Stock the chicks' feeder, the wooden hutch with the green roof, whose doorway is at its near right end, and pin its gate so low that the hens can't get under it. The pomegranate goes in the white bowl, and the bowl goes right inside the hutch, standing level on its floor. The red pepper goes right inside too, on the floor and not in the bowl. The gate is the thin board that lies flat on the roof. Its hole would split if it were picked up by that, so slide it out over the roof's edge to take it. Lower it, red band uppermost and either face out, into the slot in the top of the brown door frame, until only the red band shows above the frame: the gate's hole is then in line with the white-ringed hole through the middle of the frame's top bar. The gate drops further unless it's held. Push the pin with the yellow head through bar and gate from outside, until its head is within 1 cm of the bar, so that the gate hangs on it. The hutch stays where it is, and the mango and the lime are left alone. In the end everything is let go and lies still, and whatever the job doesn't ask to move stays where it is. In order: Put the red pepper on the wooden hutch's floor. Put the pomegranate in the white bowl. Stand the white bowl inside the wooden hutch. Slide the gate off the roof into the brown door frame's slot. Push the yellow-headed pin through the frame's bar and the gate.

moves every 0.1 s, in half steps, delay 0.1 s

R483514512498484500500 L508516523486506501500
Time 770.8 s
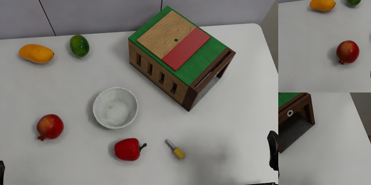C564 R581629288501555584600507494100 L419628270490556582599506508100

R465530525496470502500 L516530546472514501500
R450540535494460501500 L522542564464518502500
R442544543494458499500 L525548571462522502500
R436542542496458498500 L527550571464522500500
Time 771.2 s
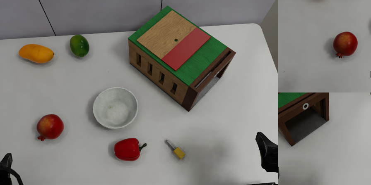C564 R575634292487557581599508511100 L420633277494569572600508501100

R432542540498458498500 L527550569464522500500
R451528527500470498500 L521536548476516500500
R448528523500472498500 L519534548476516500500
R442532522498470498500 L521536554474514499500
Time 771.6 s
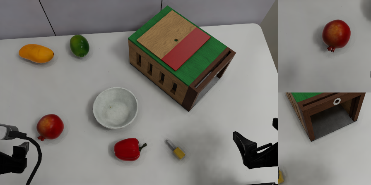C564 R565641297469559575594508533100 L424642286500582557599508489100

R448530519498474496500 L519530550478514500500
R439530512500470498500 L521536552478514500500
R433534510500466498500 L523544556476516500500
R439530508500470498500 L521538552478514500500
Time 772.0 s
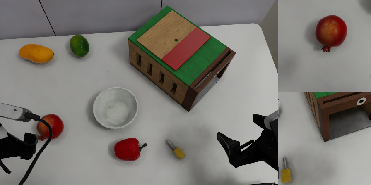C564 R556646299459561568588507546100 L426648293503590543598506481100

R437530504502470498500 L523544552478514498500
R434532500502468498500 L525552557476514498500
R436532496502468498500 L523550554476514498500
R432534493502468498500 L516532538486508499500
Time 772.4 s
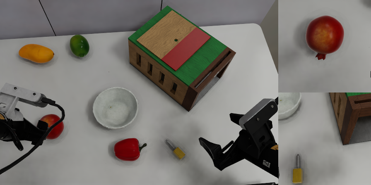C564 R545652299449562560579506561100 L429657301506596528596502473100

R427536489502466498500 L510514519494504499500
R435530490502470498500 L507504509
R433528487502470498500 L505500507
R427532485502468498500 L505500507
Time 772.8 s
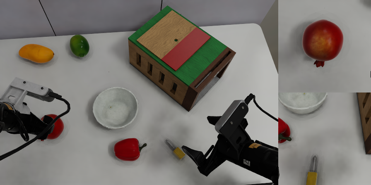C564 R534657297440563550567505574100 L430660304507597523596500470100

R433530485502470498500 L505500507
R429530485504470500500 L504500504
R425530485504468500500 L502500504
R423526486504468502500
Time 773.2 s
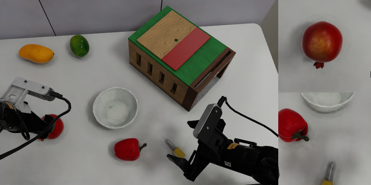C564 R524664295435565539554504584100 L431660305507597523595500470100

R440512492504478504500
R449512491504482504500
R453512491504484502500
R456514494504486502500
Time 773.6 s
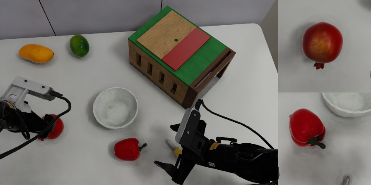C564 R515668292431566531543503590100 L431660305507597523595500470100

R462510496504488502500
R468508499504490502500
R472506499502492502500
R474506497502492502500
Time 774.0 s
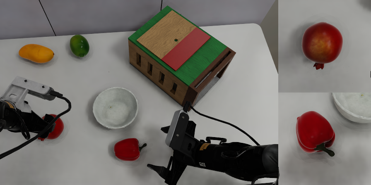C564 R510671292430566527538502592100 L431660305507597523595500470100

R474506495502492502500
R474506495504490502500
R476504496504490502500
R482502496504492502500
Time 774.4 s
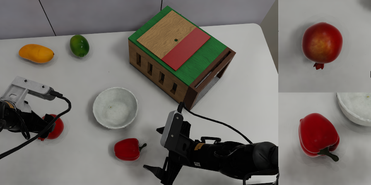C564 R507672291429566526536502593100 L431660305507597523595500470100

R486500497504494502500
R488498499
R490498499
R492498499
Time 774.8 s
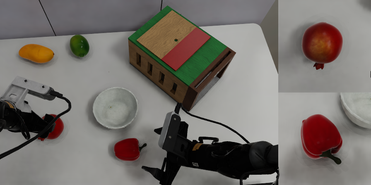C564 R506673291429565525534502594100 L431660305507597523595500470100

R492498499
R492498501
R496498502
hold
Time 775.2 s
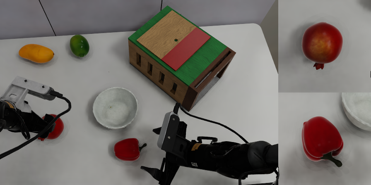C564 R505673291428565524533501594100 L431660305507597523595500470100

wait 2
R478518498498504500500 L502526504
R458538494498510500500 L503552508
R445548507500510500500 L505572509
R444548521502508502500 L505578507
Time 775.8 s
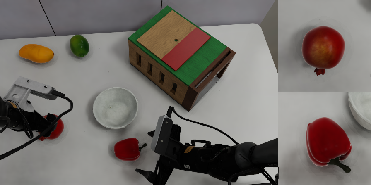C564 R501677290429566525534502594100 L431664307507597524596500471100

R445546525 L503578506
R448544521 L503578508
R460534516 L503574506
R471524511 L504568504
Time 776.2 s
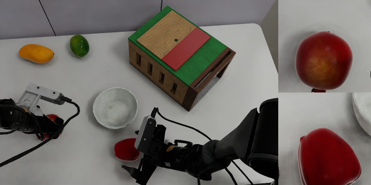C564 R492685294429565527536501593100 L432677309507597523596500471100

R485514507 L504552502
R494506503 L502540500
R498502500500500500460 L502524496
R500500500500500500460 L501514492
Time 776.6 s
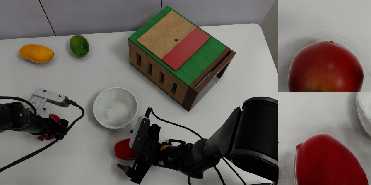C564 R489688295429565527536501593093 L432685311507597524596500471100

R500498500500502500466 L501508488
R500498500500502500483 L499506486
R500498500500500500485 L499506486
R500500500500500500485 L499506486
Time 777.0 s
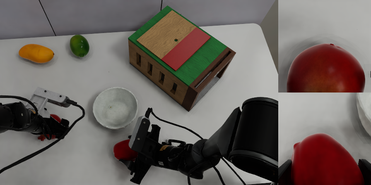C564 R489688294429565527536501593068 L432686312507597524596500471100

R500500500500500500485 L499504490
L501502494500500500463
L500500498500500500463
L500498500500500500478
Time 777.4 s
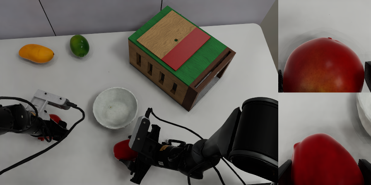C564 R489688294429565527536501593067 L432687310507597523596500470081

L500498500500500500488
L500498500500500500488
L500498500500500500488
R504482502
R506466503
R512448505 L504476500
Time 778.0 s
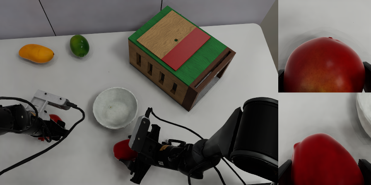C564 R489686295428564527536501593067 L432687310507597523596500470076

R518442504 L506452503
R526440503 L512426505
R532442501496500496490 L517410508
R528466499497500494490 L530414517500500498490
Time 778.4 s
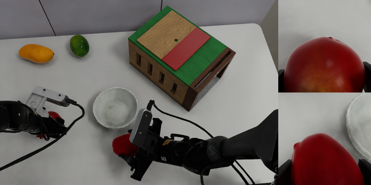C564 R490675296427563527536501593067 L434679310507597523595500470076

R520488498497500494490 L542422524
R516502498 L540442522
R512504497 L552462527498500500490
R510502499 L561478534
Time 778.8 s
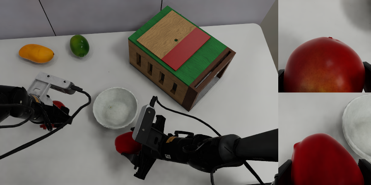C564 R491672296428564527535501594067 L441668314509597523595499468076

R510502499 L569486539
R508502499 L573492533498500500490
R506502499 L576494529
L576496527498500500490
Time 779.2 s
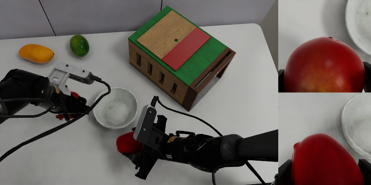C564 R492672296429565526536501593067 L453665319509597523594499467076

L578498524
L578498520498500502490
L573498515
L549498511
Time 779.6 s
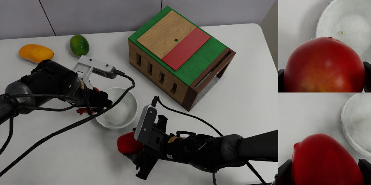C564 R493672295429565526536501593067 L466665323509597522594499465076

L542500506
L538502506
L538500506500498500490
L532500505
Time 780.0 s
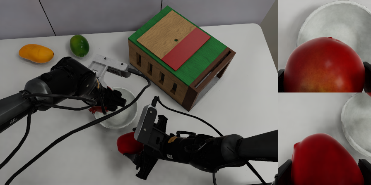C564 R493672295429565526536501593067 L474665323509597521594499465076

L526500505
L520500504
L518500504
L518498506502500502490
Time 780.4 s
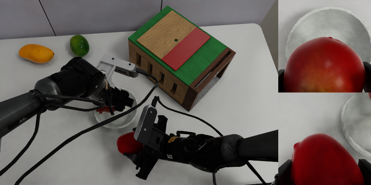C564 R493672295429565526536501593067 L478665323510597522594499465076

L518498506
L516498506
L510500505
L506500505
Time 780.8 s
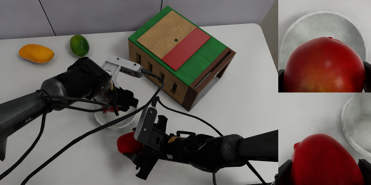C564 R493672295429565526536501593067 L481665324509597522594499465076

L502500504
L502498504
L502498504
L502498504
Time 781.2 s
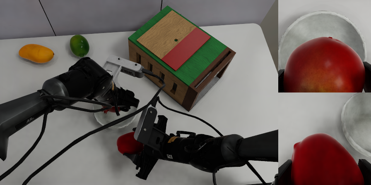C564 R493672295429565526536501593067 L481665324509597522594499465076

hold
hold
hold
hold
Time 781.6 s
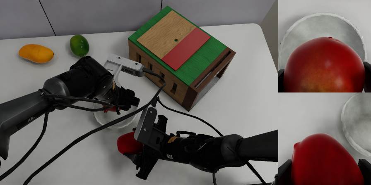C564 R493672295429565526536501593067 L481665324509597522594500465076

R527504511500504502490 L500516502
R554508523500508502490 L502532502
R571508531502510504490 L504546504
R546500523501506506490 L504536502
R544498522503506506490 L502538502
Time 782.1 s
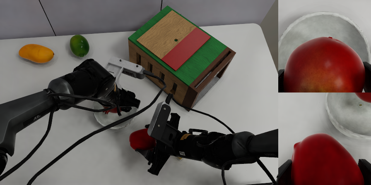C564 R502674299431566529540501592067 L482669324508597522594500465076

R554498527503508506490 L502540504
R567500533504508504490 L504548504
R546498523504506504490 L502536502
R546498521504506504490 L502530502
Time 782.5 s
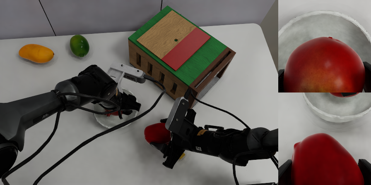C564 R513675304432566533545501589067 L482676325508597522594500465076

R556498524504508504490 L502528502
R570500529504510504490 L502532502
R546500519504504504490 L500524502
R546498519504504504490 L498520500
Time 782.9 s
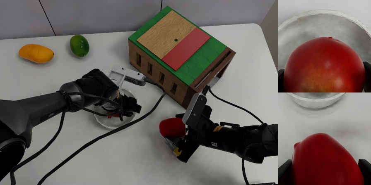C564 R524676308434565538550500586067 L482680325508597522594500465076

R556498526504508504490 L498516500
R570502529502512502490 L498518500
R546502519502506502490 L498514500
R544502520502506504490 L498510500
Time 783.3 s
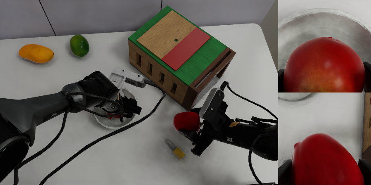C564 R534676313437564543555498583067 L482682325508597522594500465076

R554504527502508504490 L498506500
R565506536500512504490 L498504500
R544504526500506504490 L498504500
R543502534502506504490 L498502502500500498514
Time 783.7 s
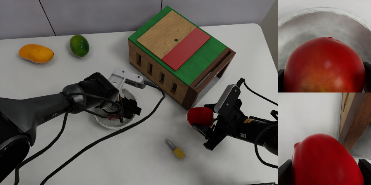C564 R545677317439564547560498580067 L482683325508597522594500465076

R550504543501508506490 L498500502500500498511
R561506552503510506490 L498500500500500500507
R540504538503506506490
R538506540501504506490
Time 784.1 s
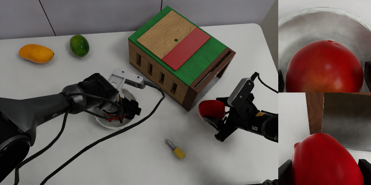C564 R554678324442563551565498576067 L482683325509597523594500465086

R543510550501506506490
R552512559501508506490
R528514561501506506490 L498470500
R502514562501504506490 L498440500
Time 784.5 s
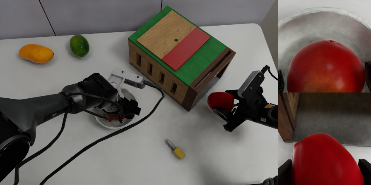C564 R562680331443562554568498574067 L482683325509597523594500465086

R487512555501502506490 L498426500
R473510550 L487418507504508500514
R465510545 L473416513508516501514
R466510539 L468424515510520501507
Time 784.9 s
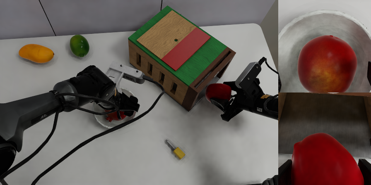C564 R560682339442561555568499573067 L481673325508597523593501463096

R468512537 L454432518514528503500
R470514537 L444440519518534506500
R477514528 L455460512514528505500
R477514528 L451464511516530506500
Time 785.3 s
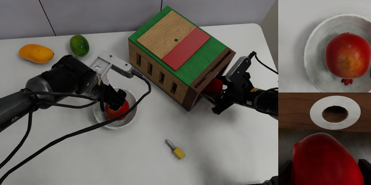C564 R555683344442560555568499573067 L472663328510595529586506449099

R475514530 L444460515519532508500
R480512524 L461464512516526506500
R488510517 L455462512517528508500
R495508510 L447460509521532510500
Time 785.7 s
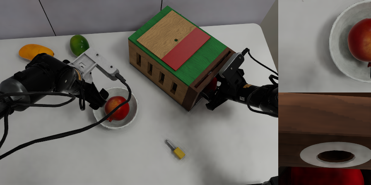C564 R552684348442560555568499573067 L463658330511593534576514437099

R497506508500502502515 L437454506525538514500
R497506506500502502515 L431452505527538517500
R497506506500502502510 L431454503528538521500
R495504506 L432456499528538523500
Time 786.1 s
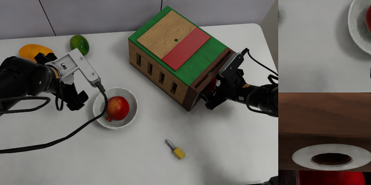C564 R552685348442560555569500573080 L452652331510590543561528426099

R515490485 L434458498526536525500
R538480463 L436458494526534527500
R552470445500502500500 L440462492524530526500
R553464433 L445464491524528526500
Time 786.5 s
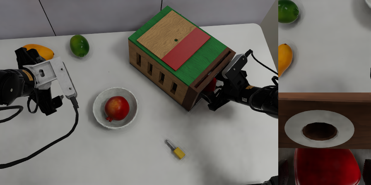C564 R555684346443561556570500572080 L441647329507585552539546420099

R540468444502502502500 L460472494518522520500
R533470445502504502500 L467474493516520518500
R531472449502506502500 L471476493515516515500
R529472451502506502500 L473478493513514515500
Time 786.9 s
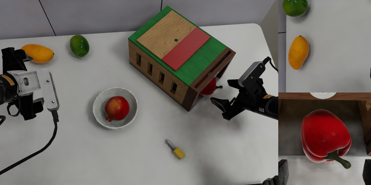C564 R563679338445560557572500569080 L433643327504581559522557421099

R522476456 L478480496511512513500
R513482465502502502500 L484484496509508509500
R504488476 L484484496509508509500
R500492484 L484484496509508511500
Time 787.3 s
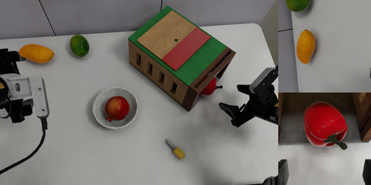C564 R568676332446560559574499567080 L429641326502579562512561422099

R497494490 L484484496509508511500
R497494490 L486484497509506509500
R495494491 L484484496509506511500
R495494491 L484486496509506509500
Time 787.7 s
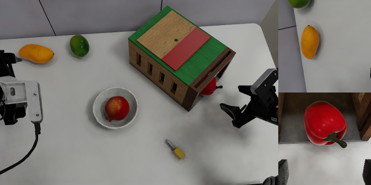C564 R568676332446560560574499567080 L426640325500577564505564423099

R497496494 L486486497509506509500
R498498496 L492488499507506507500
L498488500
L500490502
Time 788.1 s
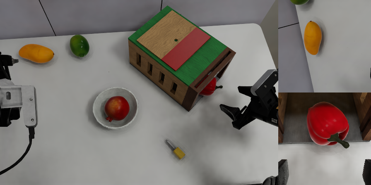C564 R568675331446559560574500568080 L424639324499575566499566425099

L502490502
L502492502
L502492502
L502494502
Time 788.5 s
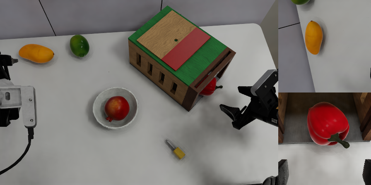C564 R568675331446559560574500568080 L424639324499574567498567426099

L502496502
hold
hold
hold
R470506497492510503460
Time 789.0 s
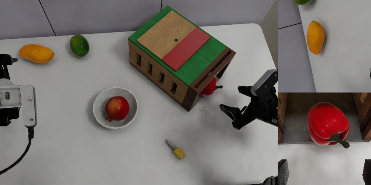C564 R568675331446559560574500568080 L424638324499574567499567426099

R442510496483520506460
R440512496481522506464
R443518486475528508483
R440520478471534507494
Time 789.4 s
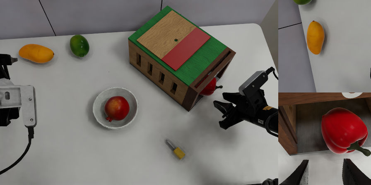C564 R558676329447561559578507562034 L424638324499574567499567426099

R460516482477526506500
R464516476477530506500
R459514470473532509500
R449514463469536513500
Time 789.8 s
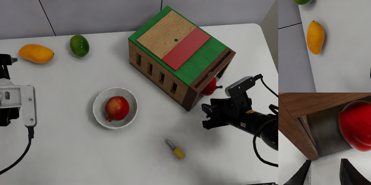C564 R549678326453566558586519548031 L424638324499574567499567426099

R451512463466540515500
R447506467466538517500
R445504470466538519500
R438496478466536523500
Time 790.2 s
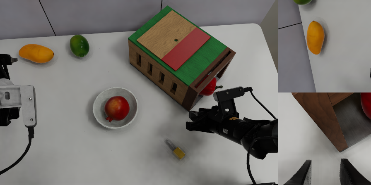C564 R540679319458572555591533527031 L424638324499574567499567426099

R429490485465534525500
R423486488465532525500
R417484488463530525500
R413480489462528522500
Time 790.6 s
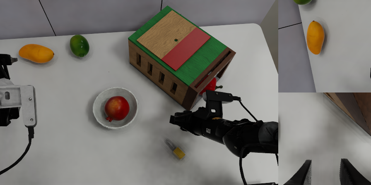C564 R529678316457575550588548502031 L424638324499574567499567426099

R413482489462526520500
R439490490471516511500
R447496489471514507500
R451498489471514505500
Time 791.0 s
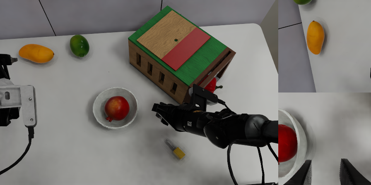C564 R516674316454578543580557482031 L424638324499574567499567426099

R449498489471512505500
R461500490478510504500
R467502491480508500500
R471502493480506500500
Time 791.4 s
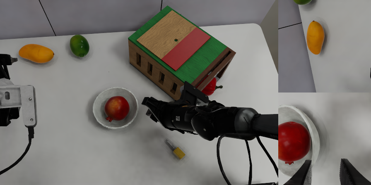C564 R509672315454581537576558470031 L424638324499574567499567426099

R473502493482506498500
R475502493484504498500
R477502492484504498500
R477502492486502497500
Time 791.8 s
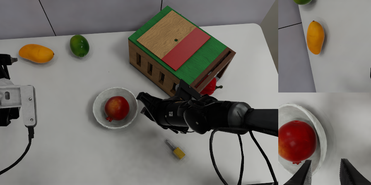C564 R506671316455583533573556461031 L424638324499574567499567426099

R477502492486502497500
R481504492488504497500
R487506493492500497500
R491506491494498497500
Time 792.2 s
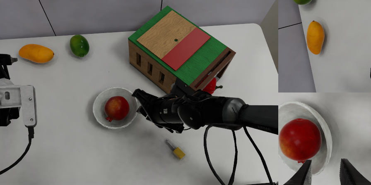C564 R503671316455584531572554456031 L424638324499574567499567426099

R493506491496496496500
R493506491496496496500
R493506493496496498500
R495508493496496498500
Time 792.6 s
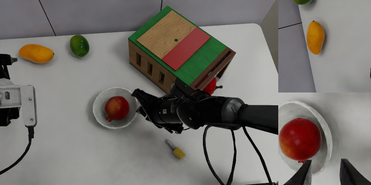C564 R503671315456584530572554455031 L424638324499574567499567426099

R495506493496496498500
R496504496
hold
hold
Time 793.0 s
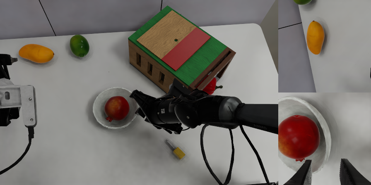C564 R502671315456585528573552456031 L424638324499574567499567426099

hold
hold
R492518503
R485538509
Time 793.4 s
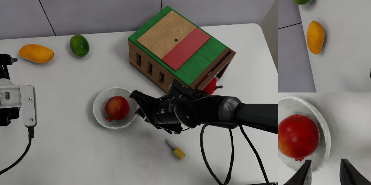C564 R502672315456586527573552456031 L424638324499574567499567426099

R479550512
R474550518
R476542518506500503500
R478534518506502503500
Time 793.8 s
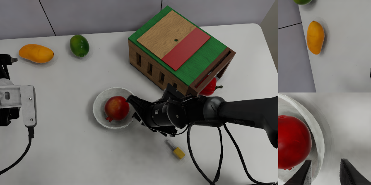C564 R499681315457587525574550455031 L424638324499574567499567426099

R482526518506502503500
R484520517506502505500
R488516515506500505500
R490514515
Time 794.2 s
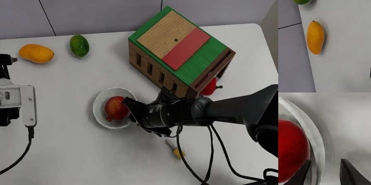C564 R497686316457587526574550455031 L424638324499574567499567426099

R495508514
R499502512
R501498510504502504469
R503498510504502504469
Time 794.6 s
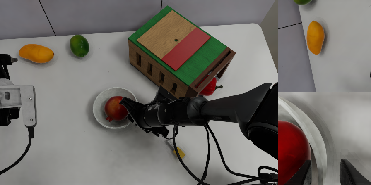C564 R495688317457587526574550456024 L424638324499574567499567426099

R503498508504502504484
R503500506504502502492
R504498504504502502492
R504498504502500502492
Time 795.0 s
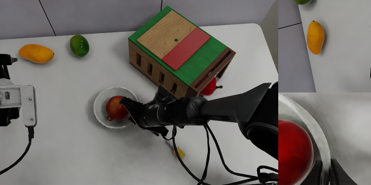C564 R495688317457586527574551456009 L424638324499574567499567426099

R504500502
hold
R502496498
R502492498
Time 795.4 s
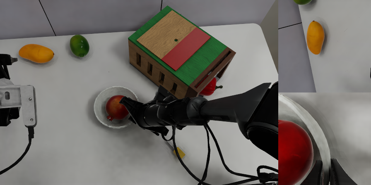C564 R495688318457586527574551457009 L424638324499574567499567426099

R502488498
R500484498
R498478500
R496470500
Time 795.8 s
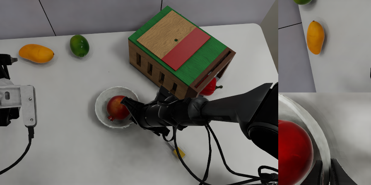C564 R496688317457586527574551456009 L424638324499574567499567426099

R494454501
R492446499
R494452499
R494464501
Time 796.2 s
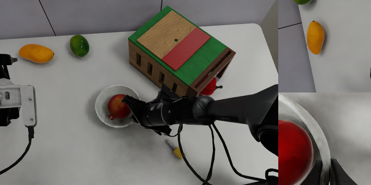C564 R497684317457586526574551456009 L424638324499574567499567426099

R491472507
R487476509504502504492
R485476509505500507492
R483476510505500507492
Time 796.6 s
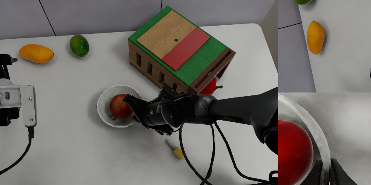C564 R498683317459588526575548454009 L424638324499574567499567426099

R483476508505498507492
R485480507504498504492
R490486503
R494494499
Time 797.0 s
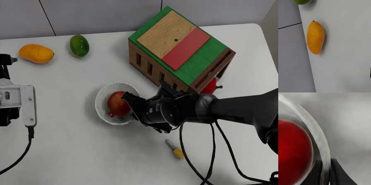C564 R496680318457586527574551455009 L424638324499574567499567426099

hold
hold
hold
hold
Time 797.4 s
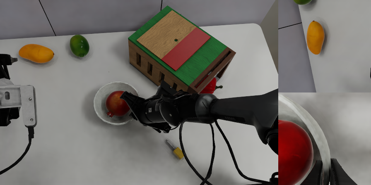C564 R496680318457586527574551456009 L424638324499574567499567426099

hold
R519484492 L527504513498506500500
R538466482500496502492 L554510523496514498500
R551460475 L569514531496520498500
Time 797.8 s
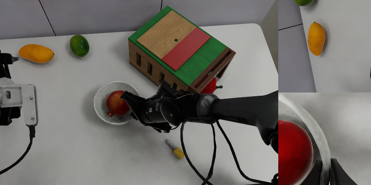C564 R497678317456586527574552457009 L426638325500574568499568426099

R563468472498494500492 L577520532494522497500
R571476475 L581520532494522497500
R573480475 L581520532494520497500
R575486475496498498492 L581520532494520499500
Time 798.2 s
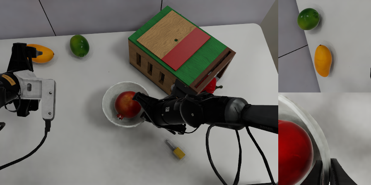C564 R505670313454585526574553460009 L438640331509575566490566426099

R577490473 L583522530496520500500
R577496473 L582522528496520502500
R579502474496500496492 L582522528496520502500
R579508472 L582522528496518502500
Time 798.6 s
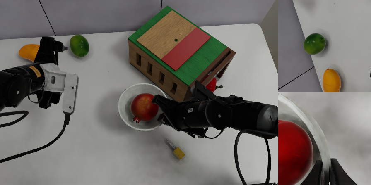C564 R517667310454585526575553461009 L452642336517576563483565426099

R577510471 L580522526496518502500
R577516469 L582522524498518502500
R575520469496502498492 L584522524498520504500
R574522467496504498492 L582522524498518504500
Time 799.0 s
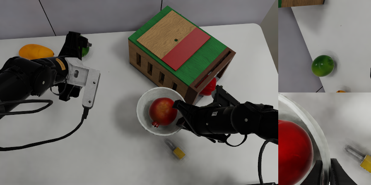C564 R529667306455585527576553461009 L465644341524576560476564427099

R572526467494506497492 L582522524498518504500
R570528465494506497492 L582526522498518504500
R568530464494506499492 L580528520497518506500
R566534462496508500492 L581528518497518506500
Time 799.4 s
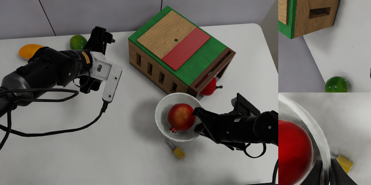C564 R542669303457585529575552459009 L479646346529576558470565430099

R566538464496510500492 L581528516497518506500
R562538466496512502492 L577530514497518508500
R560534478496514502492 L579534512497518510500
R557530488496516504492 L579534512497518510500
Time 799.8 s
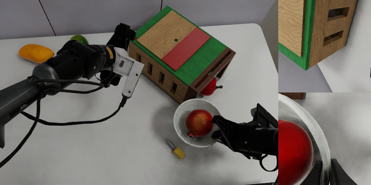C564 R554674300461586534573551454009 L493649350534576556464565433099

R553528495496518504492 L577534510497518510500
R549526509493516505492 L577534510497518508500
R546524519493514509492 L579534510497518508500
R542518526493512509492 L580534508497518508500
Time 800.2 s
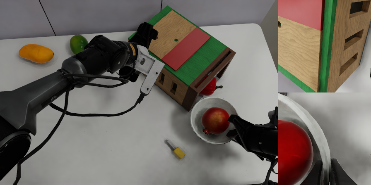C564 R566678302468586539569550447009 L507652354537576554457565437099

R542514540495508510492 L552528499497512508500
R538514544495506512492 L525522492495508506500
R532516539497506512492 L505518490495504506500
R514512523497504512492 L499516492495504506500
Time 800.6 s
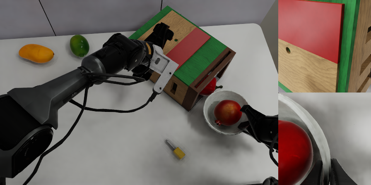C564 R576680309470587539566548443009 L515654356539576552453565440099

R504512517497502514492 L499516492495502506500
R503514514495502514492 L499516492495502506500
R502514516495500514492 L499514494
R501512514497502512492 L500508496
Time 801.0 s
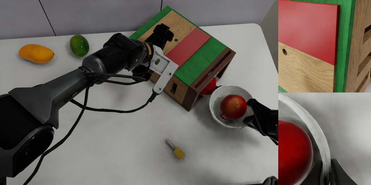C564 R581682314470587539566548442009 L515656355538577550452563439099

R497512510497502512492 L500502496
R493512505497502514492
R493510505497502512492
R493510505497502512492
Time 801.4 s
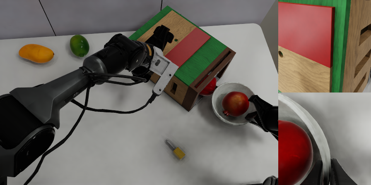C564 R583683317470587539565548442009 L515656355538578550451563439099

R493510505497502512492
R492508501497502512492
R488506497497500512492
R484506494497500512492
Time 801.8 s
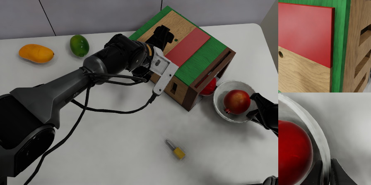C564 R585684319470587539565548442009 L515656355538578550451563439099

R483506492497500512492
R483506492495500512492
R483504492495500512492
R484502494497502512492
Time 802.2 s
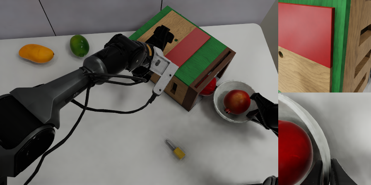C564 R584684319469587538565549441009 L515656355538578550451563439099

R488502495497502508492
R494502497
R496502498
hold
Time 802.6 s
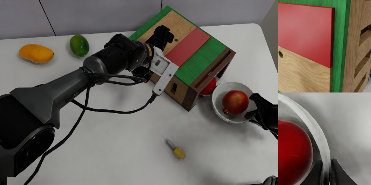C564 R583685318466586538563550441009 L515656355538578550451563439099

hold
hold
hold
R483500512 L508516503
R467500529 L516532506502502500500
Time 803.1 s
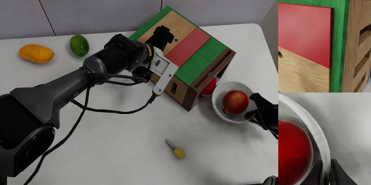C564 R583685318466586538562551440009 L515657354538578549451562439099

R458500542 L517544508
R461500550502500498492 L517550510
R465500553 L511546507
R465500553 L507540507
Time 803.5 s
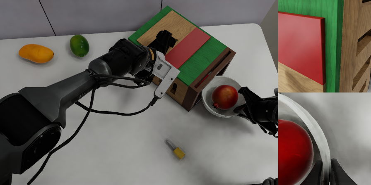C564 R574685324463586536561552440009 L517662355538578549449562440099

R465500551502502496492 L506538505
R467500551502502496492 L504536504
R471502547503502494492 L502530504
R476504544505502494492 L502530502
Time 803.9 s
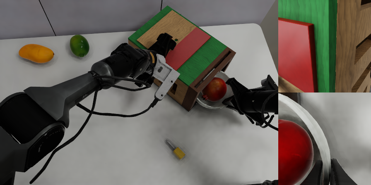C564 R567685330463585536561552440009 L518664356539577551450564442099

R484506537505502494492 L500528500
R491508529505502494492 L498528498
R500504522505500494492 L498528498
R504502517505500492492 L498528498
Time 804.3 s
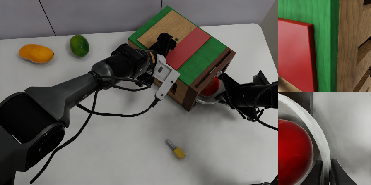C564 R563687335463585537560552439009 L518664356540576551451565442099

R509500511503500492518 L496528498
R509500509503498492518 L496524496494500501500
R509500507503498492513 L494524495494500503500
R510502505503498492500 L492524495493500505500
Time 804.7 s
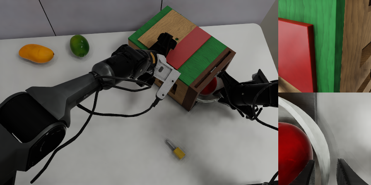C564 R563686336463585538559553439025 L518665356540575552452566442099

R508504503503498494500 L494522495494500503500
R508502503 L492522495494500503500
R504502500 L493522493493500505500
L493522493495500506500
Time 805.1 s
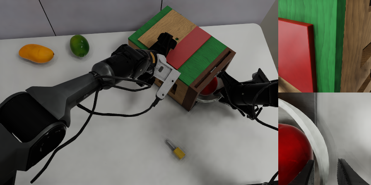C564 R563686336464585538561552440025 L518665357541575552452566442099

L493522493493500505500
R511478491 L485524485494500503500
R520454480 L476524476494500503500
R521436468496498496500 L469524469493500505500
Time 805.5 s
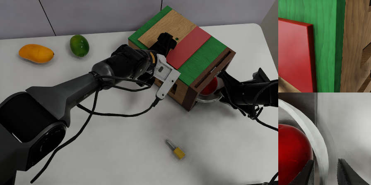C564 R564685336465585539562552441025 L518665357541575552452567443100

R514432457495492493500 L461520462493500507500
R502448454494484483500 L460520460491498507500
R498460456495478471500 L458520462491498507500
R501472466501478464500 L458520462491498507500
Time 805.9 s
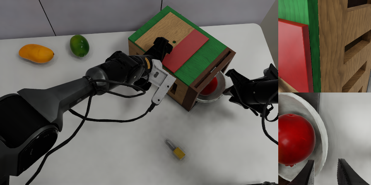C564 R567675331470588537568547444025 L515665353542574553453567443100

R506478477506480460500 L458520462491498507500
R511488487516482461500 L456520462491498507500
R515494493522482462500 L456520462491498507500
R511508493527476468500 L459510464493498505500
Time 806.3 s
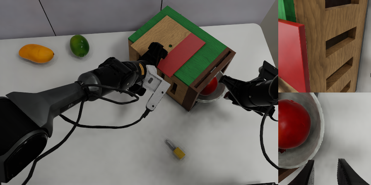C564 R567671328484591537584533456025 L512665349542574553453567443100

R505514494529472473500 L461500468493500507500
R501526490528468477500 L470478475496500504500
R499532488528466481500 L479454484
R502536484528462483500 L495454493511500489500
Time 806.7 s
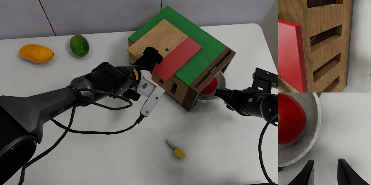C564 R568674326491587549594524474025 L508665344541576551451565442100

R504542480524458482500 L508456503525502474500
R506542480522456482500 L521456512540504464500
R510538481522458482500 L529452517546504458500
R509530489522458482500 L535446513546504456500
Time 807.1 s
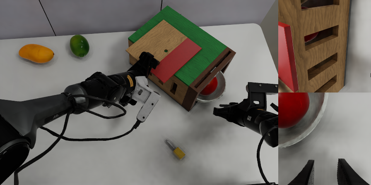C564 R569681324488581557599515499025 L507665342546568557456573448100

R507522495524458484500 L539442512549504455500
R500514504525456488500 L538444506548500456500
R495508512527456493500 L536444501550498459500
R488500519528456499500 L534444497552496461460
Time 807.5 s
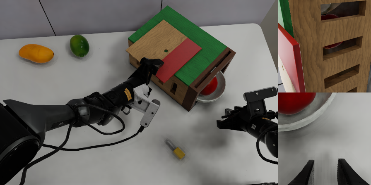C564 R571685325481574564597505523025 L512664342559544568471590466100

R484496523528456505500 L533442493552494461460
R486494517520470506500 L522444498539494470460
R488488519519472508500 L512446503526494480479
R490488517519472510500 L505452509515496487492
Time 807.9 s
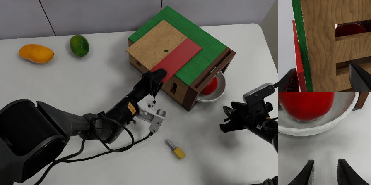C564 R569685328466565568590502544025 L516662340563521575486598484050

R490490515517474510500 L503456508511498491500
R493488511519470512500 L503460508511498493500
R497488510523466514500 L503460508511498493500
R497490506517474512500 L503462506509498493500
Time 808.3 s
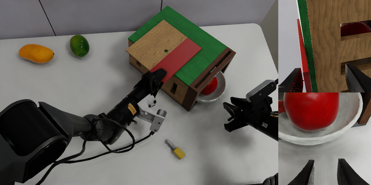C564 R569683331453557568583501556025 L516661340562519576487598486046

R498490496515474512500 L504466504507500493500
R503492490513472511500 L504474504505500494500
R505494488513472511500 L504484502
R499494490507482509500 L502492502
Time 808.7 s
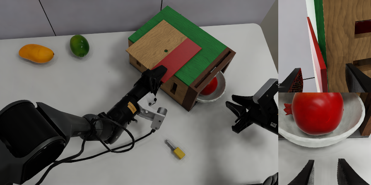C564 R570682332440548564573499568025 L516658341562515577489599489046

R495496491503492508500
R495496493499498506500
R496496496
R498496498
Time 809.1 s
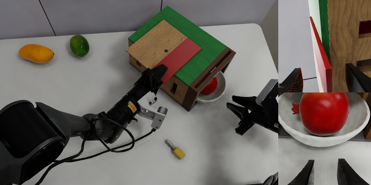C564 R570682331436546562569498573025 L517657341562514577490599490046

R498496498
hold
hold
hold
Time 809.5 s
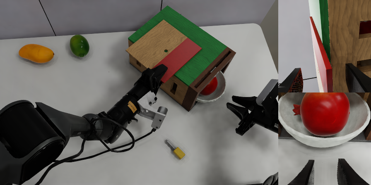C564 R570682331435545562569499573025 L517657341562514577490599490046

hold
hold
R485504515 L503502506502500500489
R469510527 L507502513504498498489
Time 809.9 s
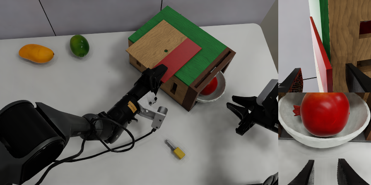C564 R570682331435545562569500573025 L517657341562514577490599490044

R462510537 L508506517504498496495
R464508541 L506514517
R466504541 L503516510
R466502539502502500500 L499516506
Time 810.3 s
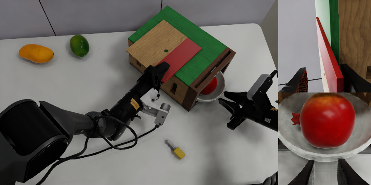C564 R564683336435545561568500573025 L519655343562510578493599492036

R466502537 L498516504500500502464
R466500537 L498516502500500502464
R464500537 L498516502500500502479
R464500537 L498512502
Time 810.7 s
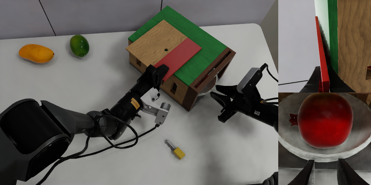C564 R558683341434544561568499573026 L519655344562509578493600493005

R466502537 L496520500
R468504537 L498518498
R475506532498502500500 L498494498
R480510524 L496468498
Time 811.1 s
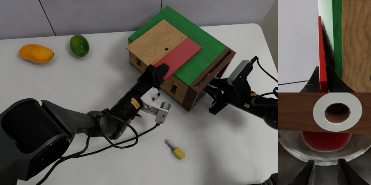C564 R552682347434542562568499573026 L519655344562508578494600495005

R484510519 L503442494487498491496
R484510517 L509420491482498480496
R491510511 L517412488477498468496
R495512506494502495500 L524410484476498459496
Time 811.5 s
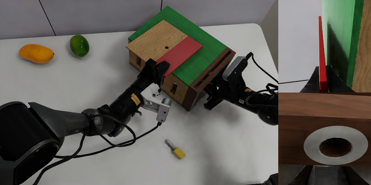C564 R549681350433541562568500573026 L519650344562513577497599485005

R500512502494502495500 L527412487476498455496
R500512502 L527412487476498453496
R522506482 L525418490478498458496
R542502462 L523424490478498460496
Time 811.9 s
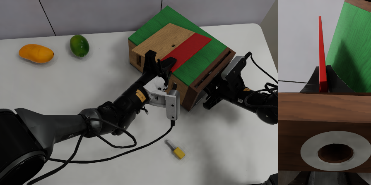C564 R549682350434542562569500573026 L523642342563514576518593468005

R549500453 L517432492483500466496
R546490436498500496540 L517436492483500466496
R541480430501500494540 L519434492483500466496
R530478437501500494540 L519436492487500469496
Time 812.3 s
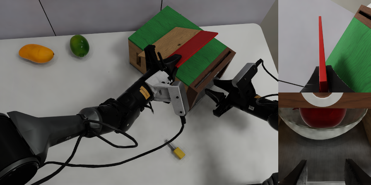C564 R557683343436545562570502571050 L525637341564514575533583456005

R494478441497502492523 L519436492487500469496
R459480442493506489510 L517436492485500468496
R446486440489510487500 L517436492485500468496
R443494442487514485500 L519434492483500464496
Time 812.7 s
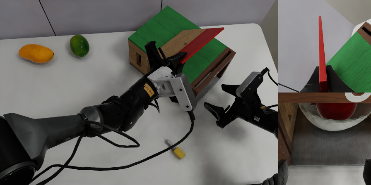C564 R555679333439549562572501570081 L528633340566514574545572447005

R443500444487516485500 L521434492480498462496
R460502458491512487500 L517438492485498466496
R464504458491512489500 L517434492483500464496
R456506452491512489500 L519430492480500462496
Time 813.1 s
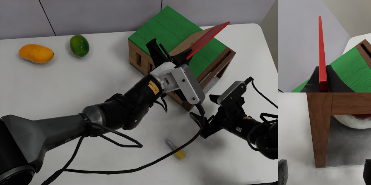C564 R545678325446556562576501565081 L531630340567513573556557439005

R451506443491514491500 L521424492476500455496
R456506439491516493500 L523422488476500453496
R462504438492516495500 L521420488476498453496
R462504436494516497500 L521418490477498452496
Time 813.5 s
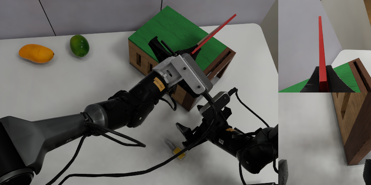C564 R534679316451561562578500562081 L534625339568511572566534433005

R471504431494516499500 L519416490477500452496
R475504425494516499500 L517414490479500452496
R491506447496512498500 L511426489485500464496
R499508446496512500500 L509426489487500467496
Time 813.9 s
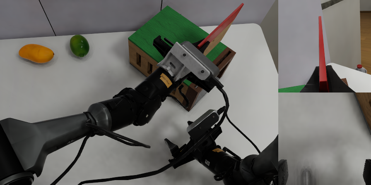C564 R527679304454562563581501558081 L538619339569508572571507430005

R496506441496510500500 L509426487489500467496
R496506439496508502500 L509426487489498467496
R505506450496510500500 L505434488496498476496
R510508459496508500500 L501444492502500484496
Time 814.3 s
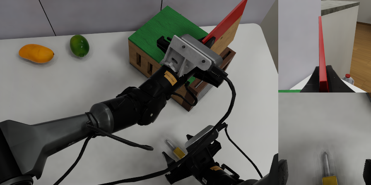C564 R526679294455562564583503555081 L540614338569505572572490431005

R511508465498506498500 L497450494505500488496
R513506471498506498500 L497452494507500491496
R512506477498506498500 L497452494509500493496
R510506479 L497452494509500493496
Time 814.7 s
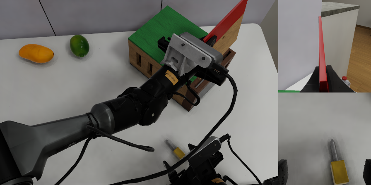C564 R526679289456562565585503553081 L540613338569505572572487432005

R510506481 L497460494509500495496
R508506481 L498472496506500497496
R510508481 L500486496
R508508485 L500494498
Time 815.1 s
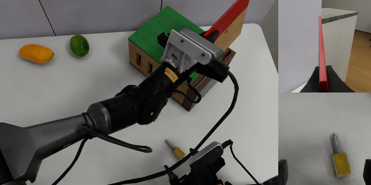C564 R527679286457562566585504552081 L539608337569501572572486432005

R507506493
R506506497
R506506497
R504506496
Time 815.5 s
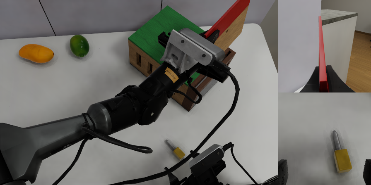C564 R527679285457562566585503552081 L540608337569500572572487431005

R504506496
R504504498
R502502498
hold
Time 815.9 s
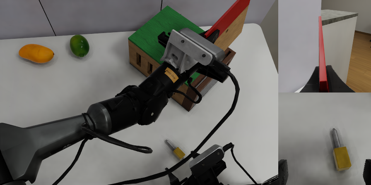C564 R528680284458563566586503552081 L539607337569500572572487431005

hold
hold
R496520502500498500518
R490542501500496500518
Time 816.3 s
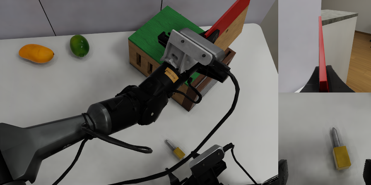C564 R528680284459563566586503551086 L539607337569500572572487431005

R484554502498496504509
R478554504499494506500
R473540511499496506500
R472528519501496506500
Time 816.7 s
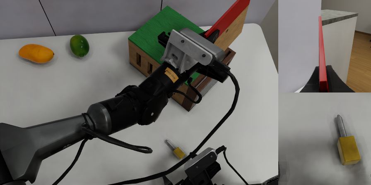C564 R526690284458564564585502553099 L539607337569500572572487431005

R473514526501498506500
R475506526501498506500
R478500524
R482498520
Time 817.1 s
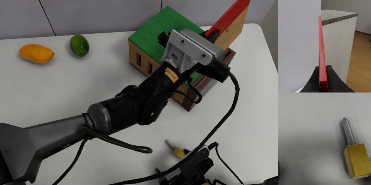C564 R523694288458564564585503553099 L539607337569500572572487431005

R487496513
R491496507
R491496505
R494494503
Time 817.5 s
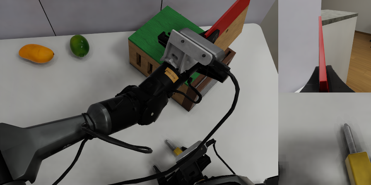C564 R522694289457564564585504553099 L539607337569500572572487431005

R494494503504498502460
R494494503504498502460
R496496504502498502460
R496498502502498500460
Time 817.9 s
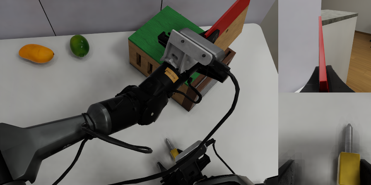C564 R521693290456563564584504554059 L539607337569500572572487431005

R500498502500500500460
R500500500500500500464
R500500500500500500480
R500500500500500500481
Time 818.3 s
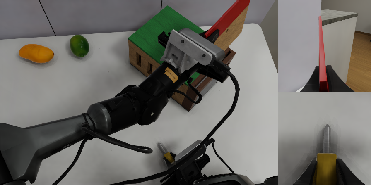C564 R521693290456563564584503554020 L539607337569500572572487431005

R500500500500500500481
R500500500500500500481
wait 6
R510480485
R519460472
R531448475497500494490
R542446486493500487490
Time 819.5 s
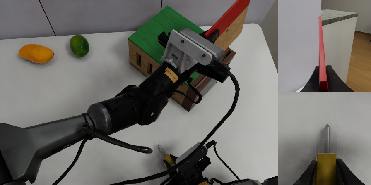C564 R521689287454562564583505555019 L539607337569500572572487431005

R532458523493496487490
R519470554493494491490
R507480557494492495490
R499472552498486502490
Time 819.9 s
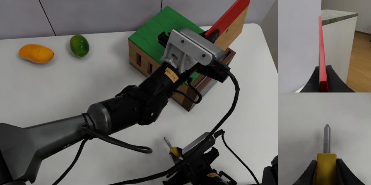C564 R524681293457565563584503555019 L539607337569500572572487431005

R499462554501484508490
R502464546501484510490
R504456541505482513490
R510448539509482515490
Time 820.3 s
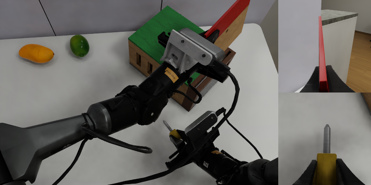C564 R524675303450562561580507560019 L539607337569500572572487431005

R509458527507486511490
R518454522511486511490 L500518500
R528448523513488509490 L502534500
R538446520517488508490 L502548502
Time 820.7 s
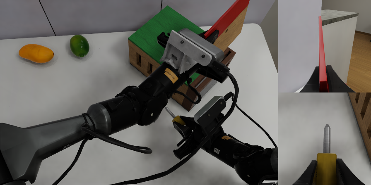C564 R526666310441553561575508566019 L539608337569500572572487432005

R545450514518488504490 L506560503
R556464507517492496490 L506560503
R562472504515496491490 L506552503
R572486503510502485490 L504534502
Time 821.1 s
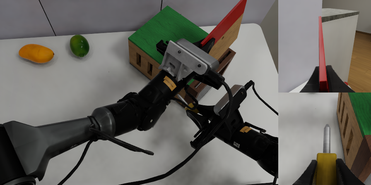C564 R535656315437544564572502569019 L539615337569499573572487432005

R580494504508506483490 L504520502
R558502500503506486490 L504514502
R556498505503508490490 L504514502
R563490514505514492490 L504514502
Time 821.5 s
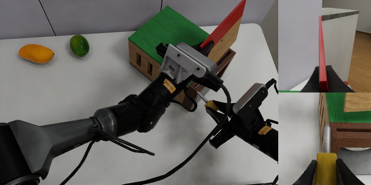C564 R547656316444546568574492566019 L539617337569499573572487432005

R570486519507518495490 L504514502
R547486515507510495490 L502512502
R538482518508508499490 L502506502
R536478520510510501490
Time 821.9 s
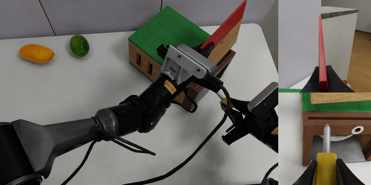C564 R557655318451547574579488560019 L540618337569500572572487431005

R536478520512510501490
R530480517510508499490
R525484514508506499490
R521488512506506501490
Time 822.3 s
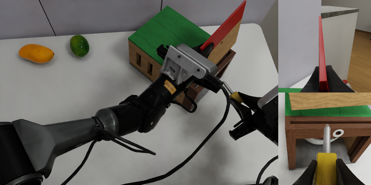C564 R562652321455542579582485555019 L540619337569500572572487431005

R519490512506504501490
R517490512506504501490
R517490512506504501490
R517490510504504500490
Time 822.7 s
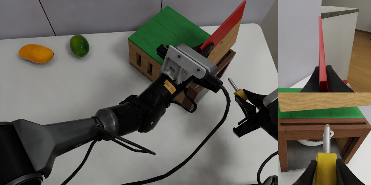C564 R565650322457540581584484552019 L540619337569500572572487431005

R513492509
R509494507
R506496505
R504496502
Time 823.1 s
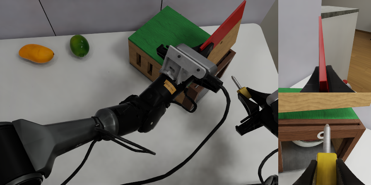C564 R567650323458539582584483551019 L540619337569500572572487431005

R502498502
R502498502
R502498504
R502498502
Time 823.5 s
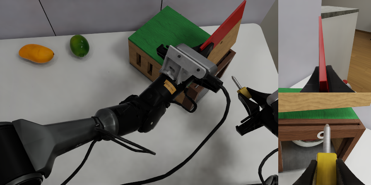C564 R567650323458539582584483551019 L540619337569500572572487431005

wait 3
L500510500
L502520500
L504528500
L504532498498502502496
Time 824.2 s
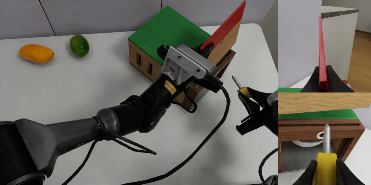C564 R567650323458539582584483551019 L540620337569500572572487432005

L502532496
L500530496
L498528498
L498528498
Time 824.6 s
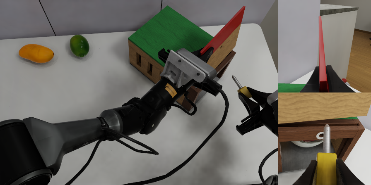C564 R567649323458539582584483551019 L541624337570500572571487431005

L498528498
L498526498
L496522498
L496522498
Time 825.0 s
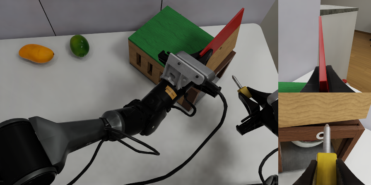C564 R567649323458539582584483551019 L541625337569499572571487431005

L496522498
L498522498
L496522498
L494522499
L492522501
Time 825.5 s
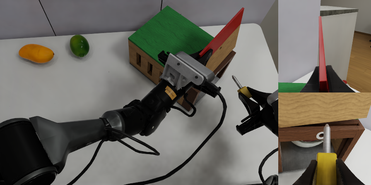C564 R567649323458539582584483551019 L541625337569498572571486431005

L492520503495500506496
L494520503495500506496
L492522503495500506496
L496520498499500510496
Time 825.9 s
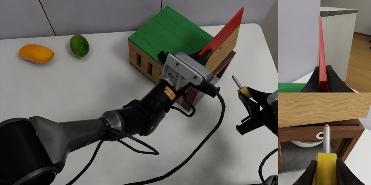C564 R567649323458539582584483551019 L540625337570498572571486431005

L501520492503500512496
L505520488505500515496
L505518488506498517496
L510514485506498517496
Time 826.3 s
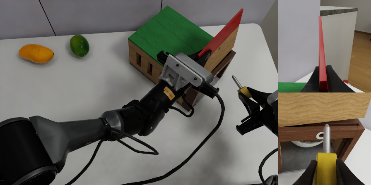C564 R567649323458539582584483551019 L540626337570498572571490431005

L512506483509500515496
L512502485507500513496
L509502487505500513496
L509502493499500510496
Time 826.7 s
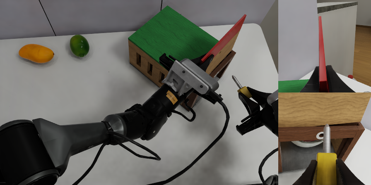C564 R567649323458539582584483551019 L542628335570500572572498430005

L508500497497500510496
L510498499493500509496
L510498501493500509496
L510498501491500509496
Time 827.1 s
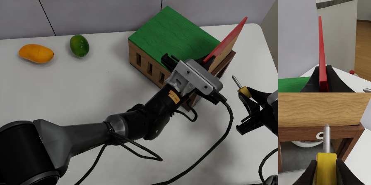C564 R567649323458539582584483551019 L543628335569504572572500431005

L510498501491500509496
L510500501491500509496
L508500501493502507496
L506504499495502506496
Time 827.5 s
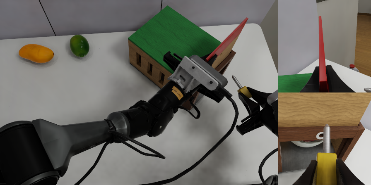C564 R567649323458539582584483551019 L544629336569510572572500431005

L504508498
L504512498
L504518498
L504518498500500502496
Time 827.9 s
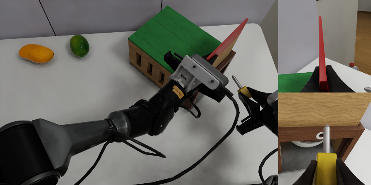C564 R567649323458539582584483551019 L544630336569511572572501431005

L502520498
L502518498
L502512498500502498496
L502506498
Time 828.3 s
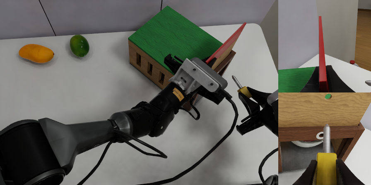C564 R567649323458539582584483551019 L545633337569512572572501431005

hold
L500496498
L500494498
L500494498
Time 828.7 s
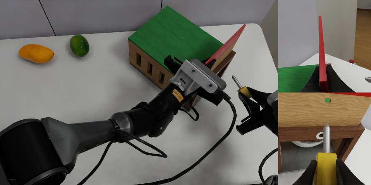C564 R567649323458539582584483551019 L545635337569512571572501430005

L500494498
L500494498
L500494498
L500494498
L500494498
L500494498
L500494498
L500496498
L500496498
L500496498
L502496498
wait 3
R501514510497492488490 L500502498
R502528518494484477490 L500508500
R507540527493480467490 L500516498500500504496
R511548531492478463490 L500524498
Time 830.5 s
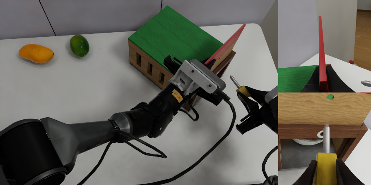C564 R567652325456543579581479556019 L545634336569511571572501430005

R511552531492478461490 L500530498
R511554531492478461490 L500536500
R505540529495484469490 L502542500
R499528526496490478490 L502546500497500506496
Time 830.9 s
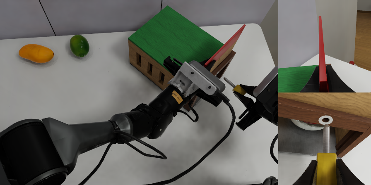C564 R568660330456554571568469566019 L545635336569510572572501430005

R494516522497496486490 L500544502497500506496
R492510517499498492490 L500542502
R497506512 L500544502
R499504506 L500546502
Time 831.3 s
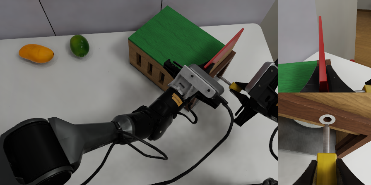C564 R566662333457557570564466568019 L545638336569511572572502430005

R502504504 L500546502
R502504502 L500544502
R502504502 L498544502
R504504502 L498544500
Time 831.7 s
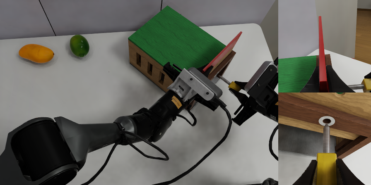C564 R566662333457557570564465568019 L545642336569511572572502430005

R502504502 L498544500
L500544502
L500542502
L498542502
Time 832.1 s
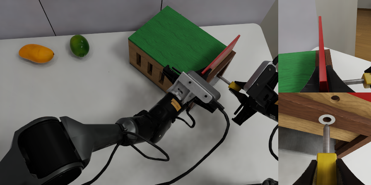C564 R566662334458558569563465569019 L545645336569511572572502431005

L498536502
L498536500
L498538500
L498538500
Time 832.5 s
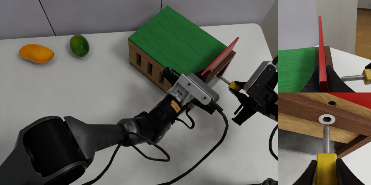C564 R566663334458559569563465569019 L545648336569511572572502431005

L498528500498500502496
L498518502500500500496
L500516502
L500518502
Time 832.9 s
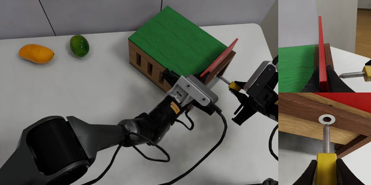C564 R566663334458559569563465569019 L545649336569510572572502431005

L500518502
L500518502
L500518502
L500518502
L500516500
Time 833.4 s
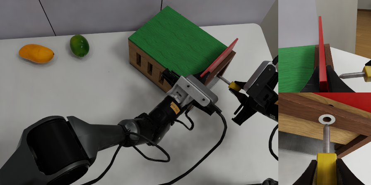C564 R566663334458559569563465569019 L545649336569510572572502431005

L500514502
L500506502
L500500500
hold
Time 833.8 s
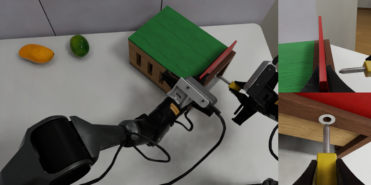C564 R566662334458559569563465569019 L545651336569511572572502431005

hold
R500498502
R498498502
R498498504
R496498504
R498498504
hold
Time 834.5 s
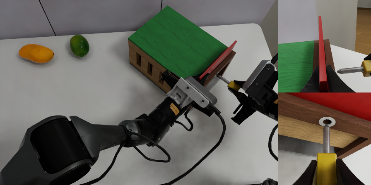C564 R566662334457559569563464569019 L545651336569511572572502431005

R500498502
R498498504
R496498504
R495498506
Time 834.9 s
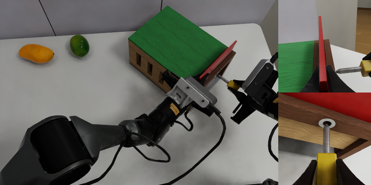C564 R565662335458559569562464569019 L545651336569511572572502431005

R495500506
R495500506
R495500508
R493500507
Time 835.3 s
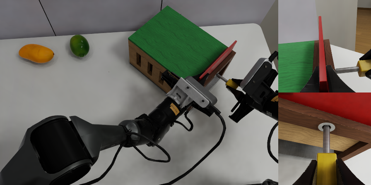C564 R564662336458559569563464569019 L545651336569511572572502431005

R491500509
R489498511
R491498509
R491498511
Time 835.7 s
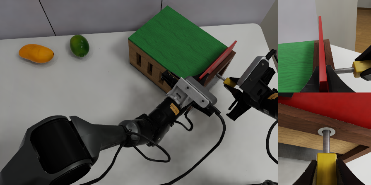C564 R563662337458559569564465569019 L545651336569511572572502431005

R489498511
R491498511
R491498511
R489496513
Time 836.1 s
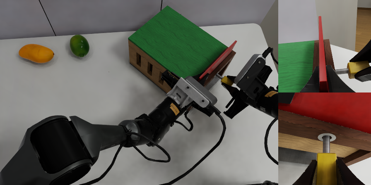C564 R562663338458559569564465569019 L545651336569511572572502431005

R489496513
R489496513
R487496515
R489496513
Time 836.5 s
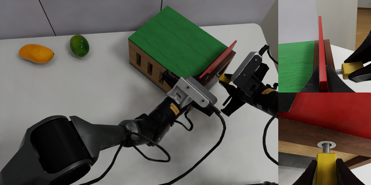C564 R560663340458559569564465569019 L545651336569511572572502431005

R493496509
R497496506
R500496504
R500496502
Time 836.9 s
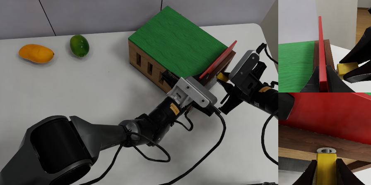C564 R559663341458559569564465569019 L545651336569511572572502431005

R500496502
R500496502
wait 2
R500498502502500502523 L500500500500500500526
R500498502502500502523 L500500500500500500526
R498498502502500502518 L498500502500500500518
L498500504
R498502498
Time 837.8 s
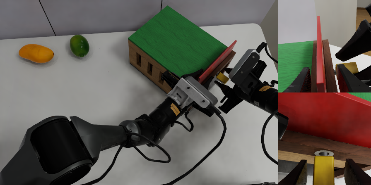C564 R559662342458558570563464569041 L545651336569511571572502430029

R500504496
R500504496
R498504496
R500504496
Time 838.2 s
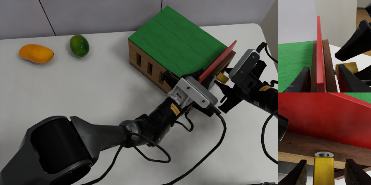C564 R558662342457558570563464569041 L545651336569511571572502430030

R513504485 L487498491
R527504472 L476498478
R536500459498500498500 L467496467
R541492452 L467494463
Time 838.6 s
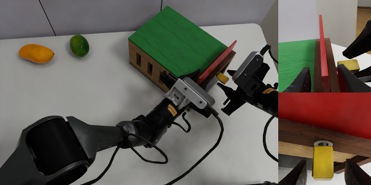C564 R562663340458558570564465568041 L542651335569512572572503431030

R543482450 L468486459
R539480452 L470480459
R532480457 L471478463
R519484468 L480484474
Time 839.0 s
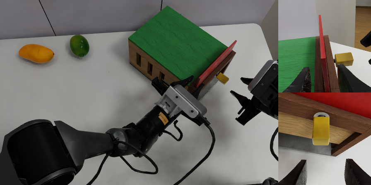C564 R569660333458558570564464568041 L537648329569511571571504430030

R508490481 L482488480
R501496488 L482488480
R501498494 L482488480
R500498496 L484490482
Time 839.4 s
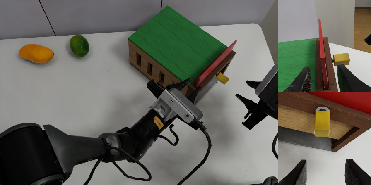C564 R571659330458558569563464569041 L534646325570511571571503430030

R498498496 L485492485
R498498496 L487492487
R500498496 L487492487
L487492485
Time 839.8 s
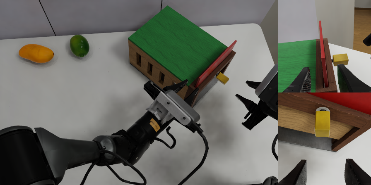C564 R571659330458558569563464569041 L532644323570511571571503430030

L491496489
L495500491
L496502496
L496502496
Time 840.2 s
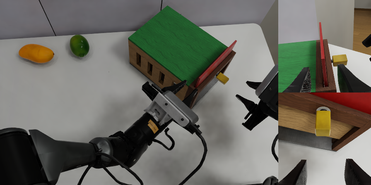C564 R571659329458558569563464569041 L531642322570511571571502430030

L496502496
L496502496
L498502498
hold
hold
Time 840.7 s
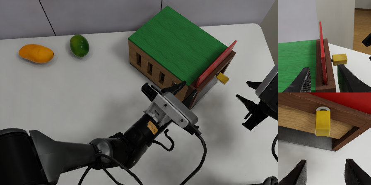C564 R571659329458558569563464569041 L531643322569511571572502430030

hold
hold
hold
hold
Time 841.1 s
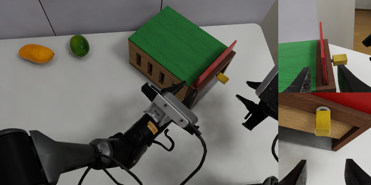C564 R571659329458558569563464569041 L531643322569510571572502430030

hold
hold
hold
hold
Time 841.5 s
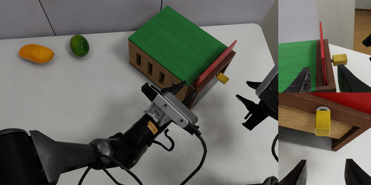C564 R571659329458558569563464569041 L531643322569510571572502430030

hold
hold
hold
hold
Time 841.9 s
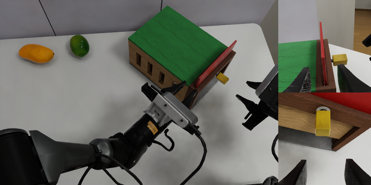C564 R571659329458558569563464569041 L531643322569510571572502430030

done
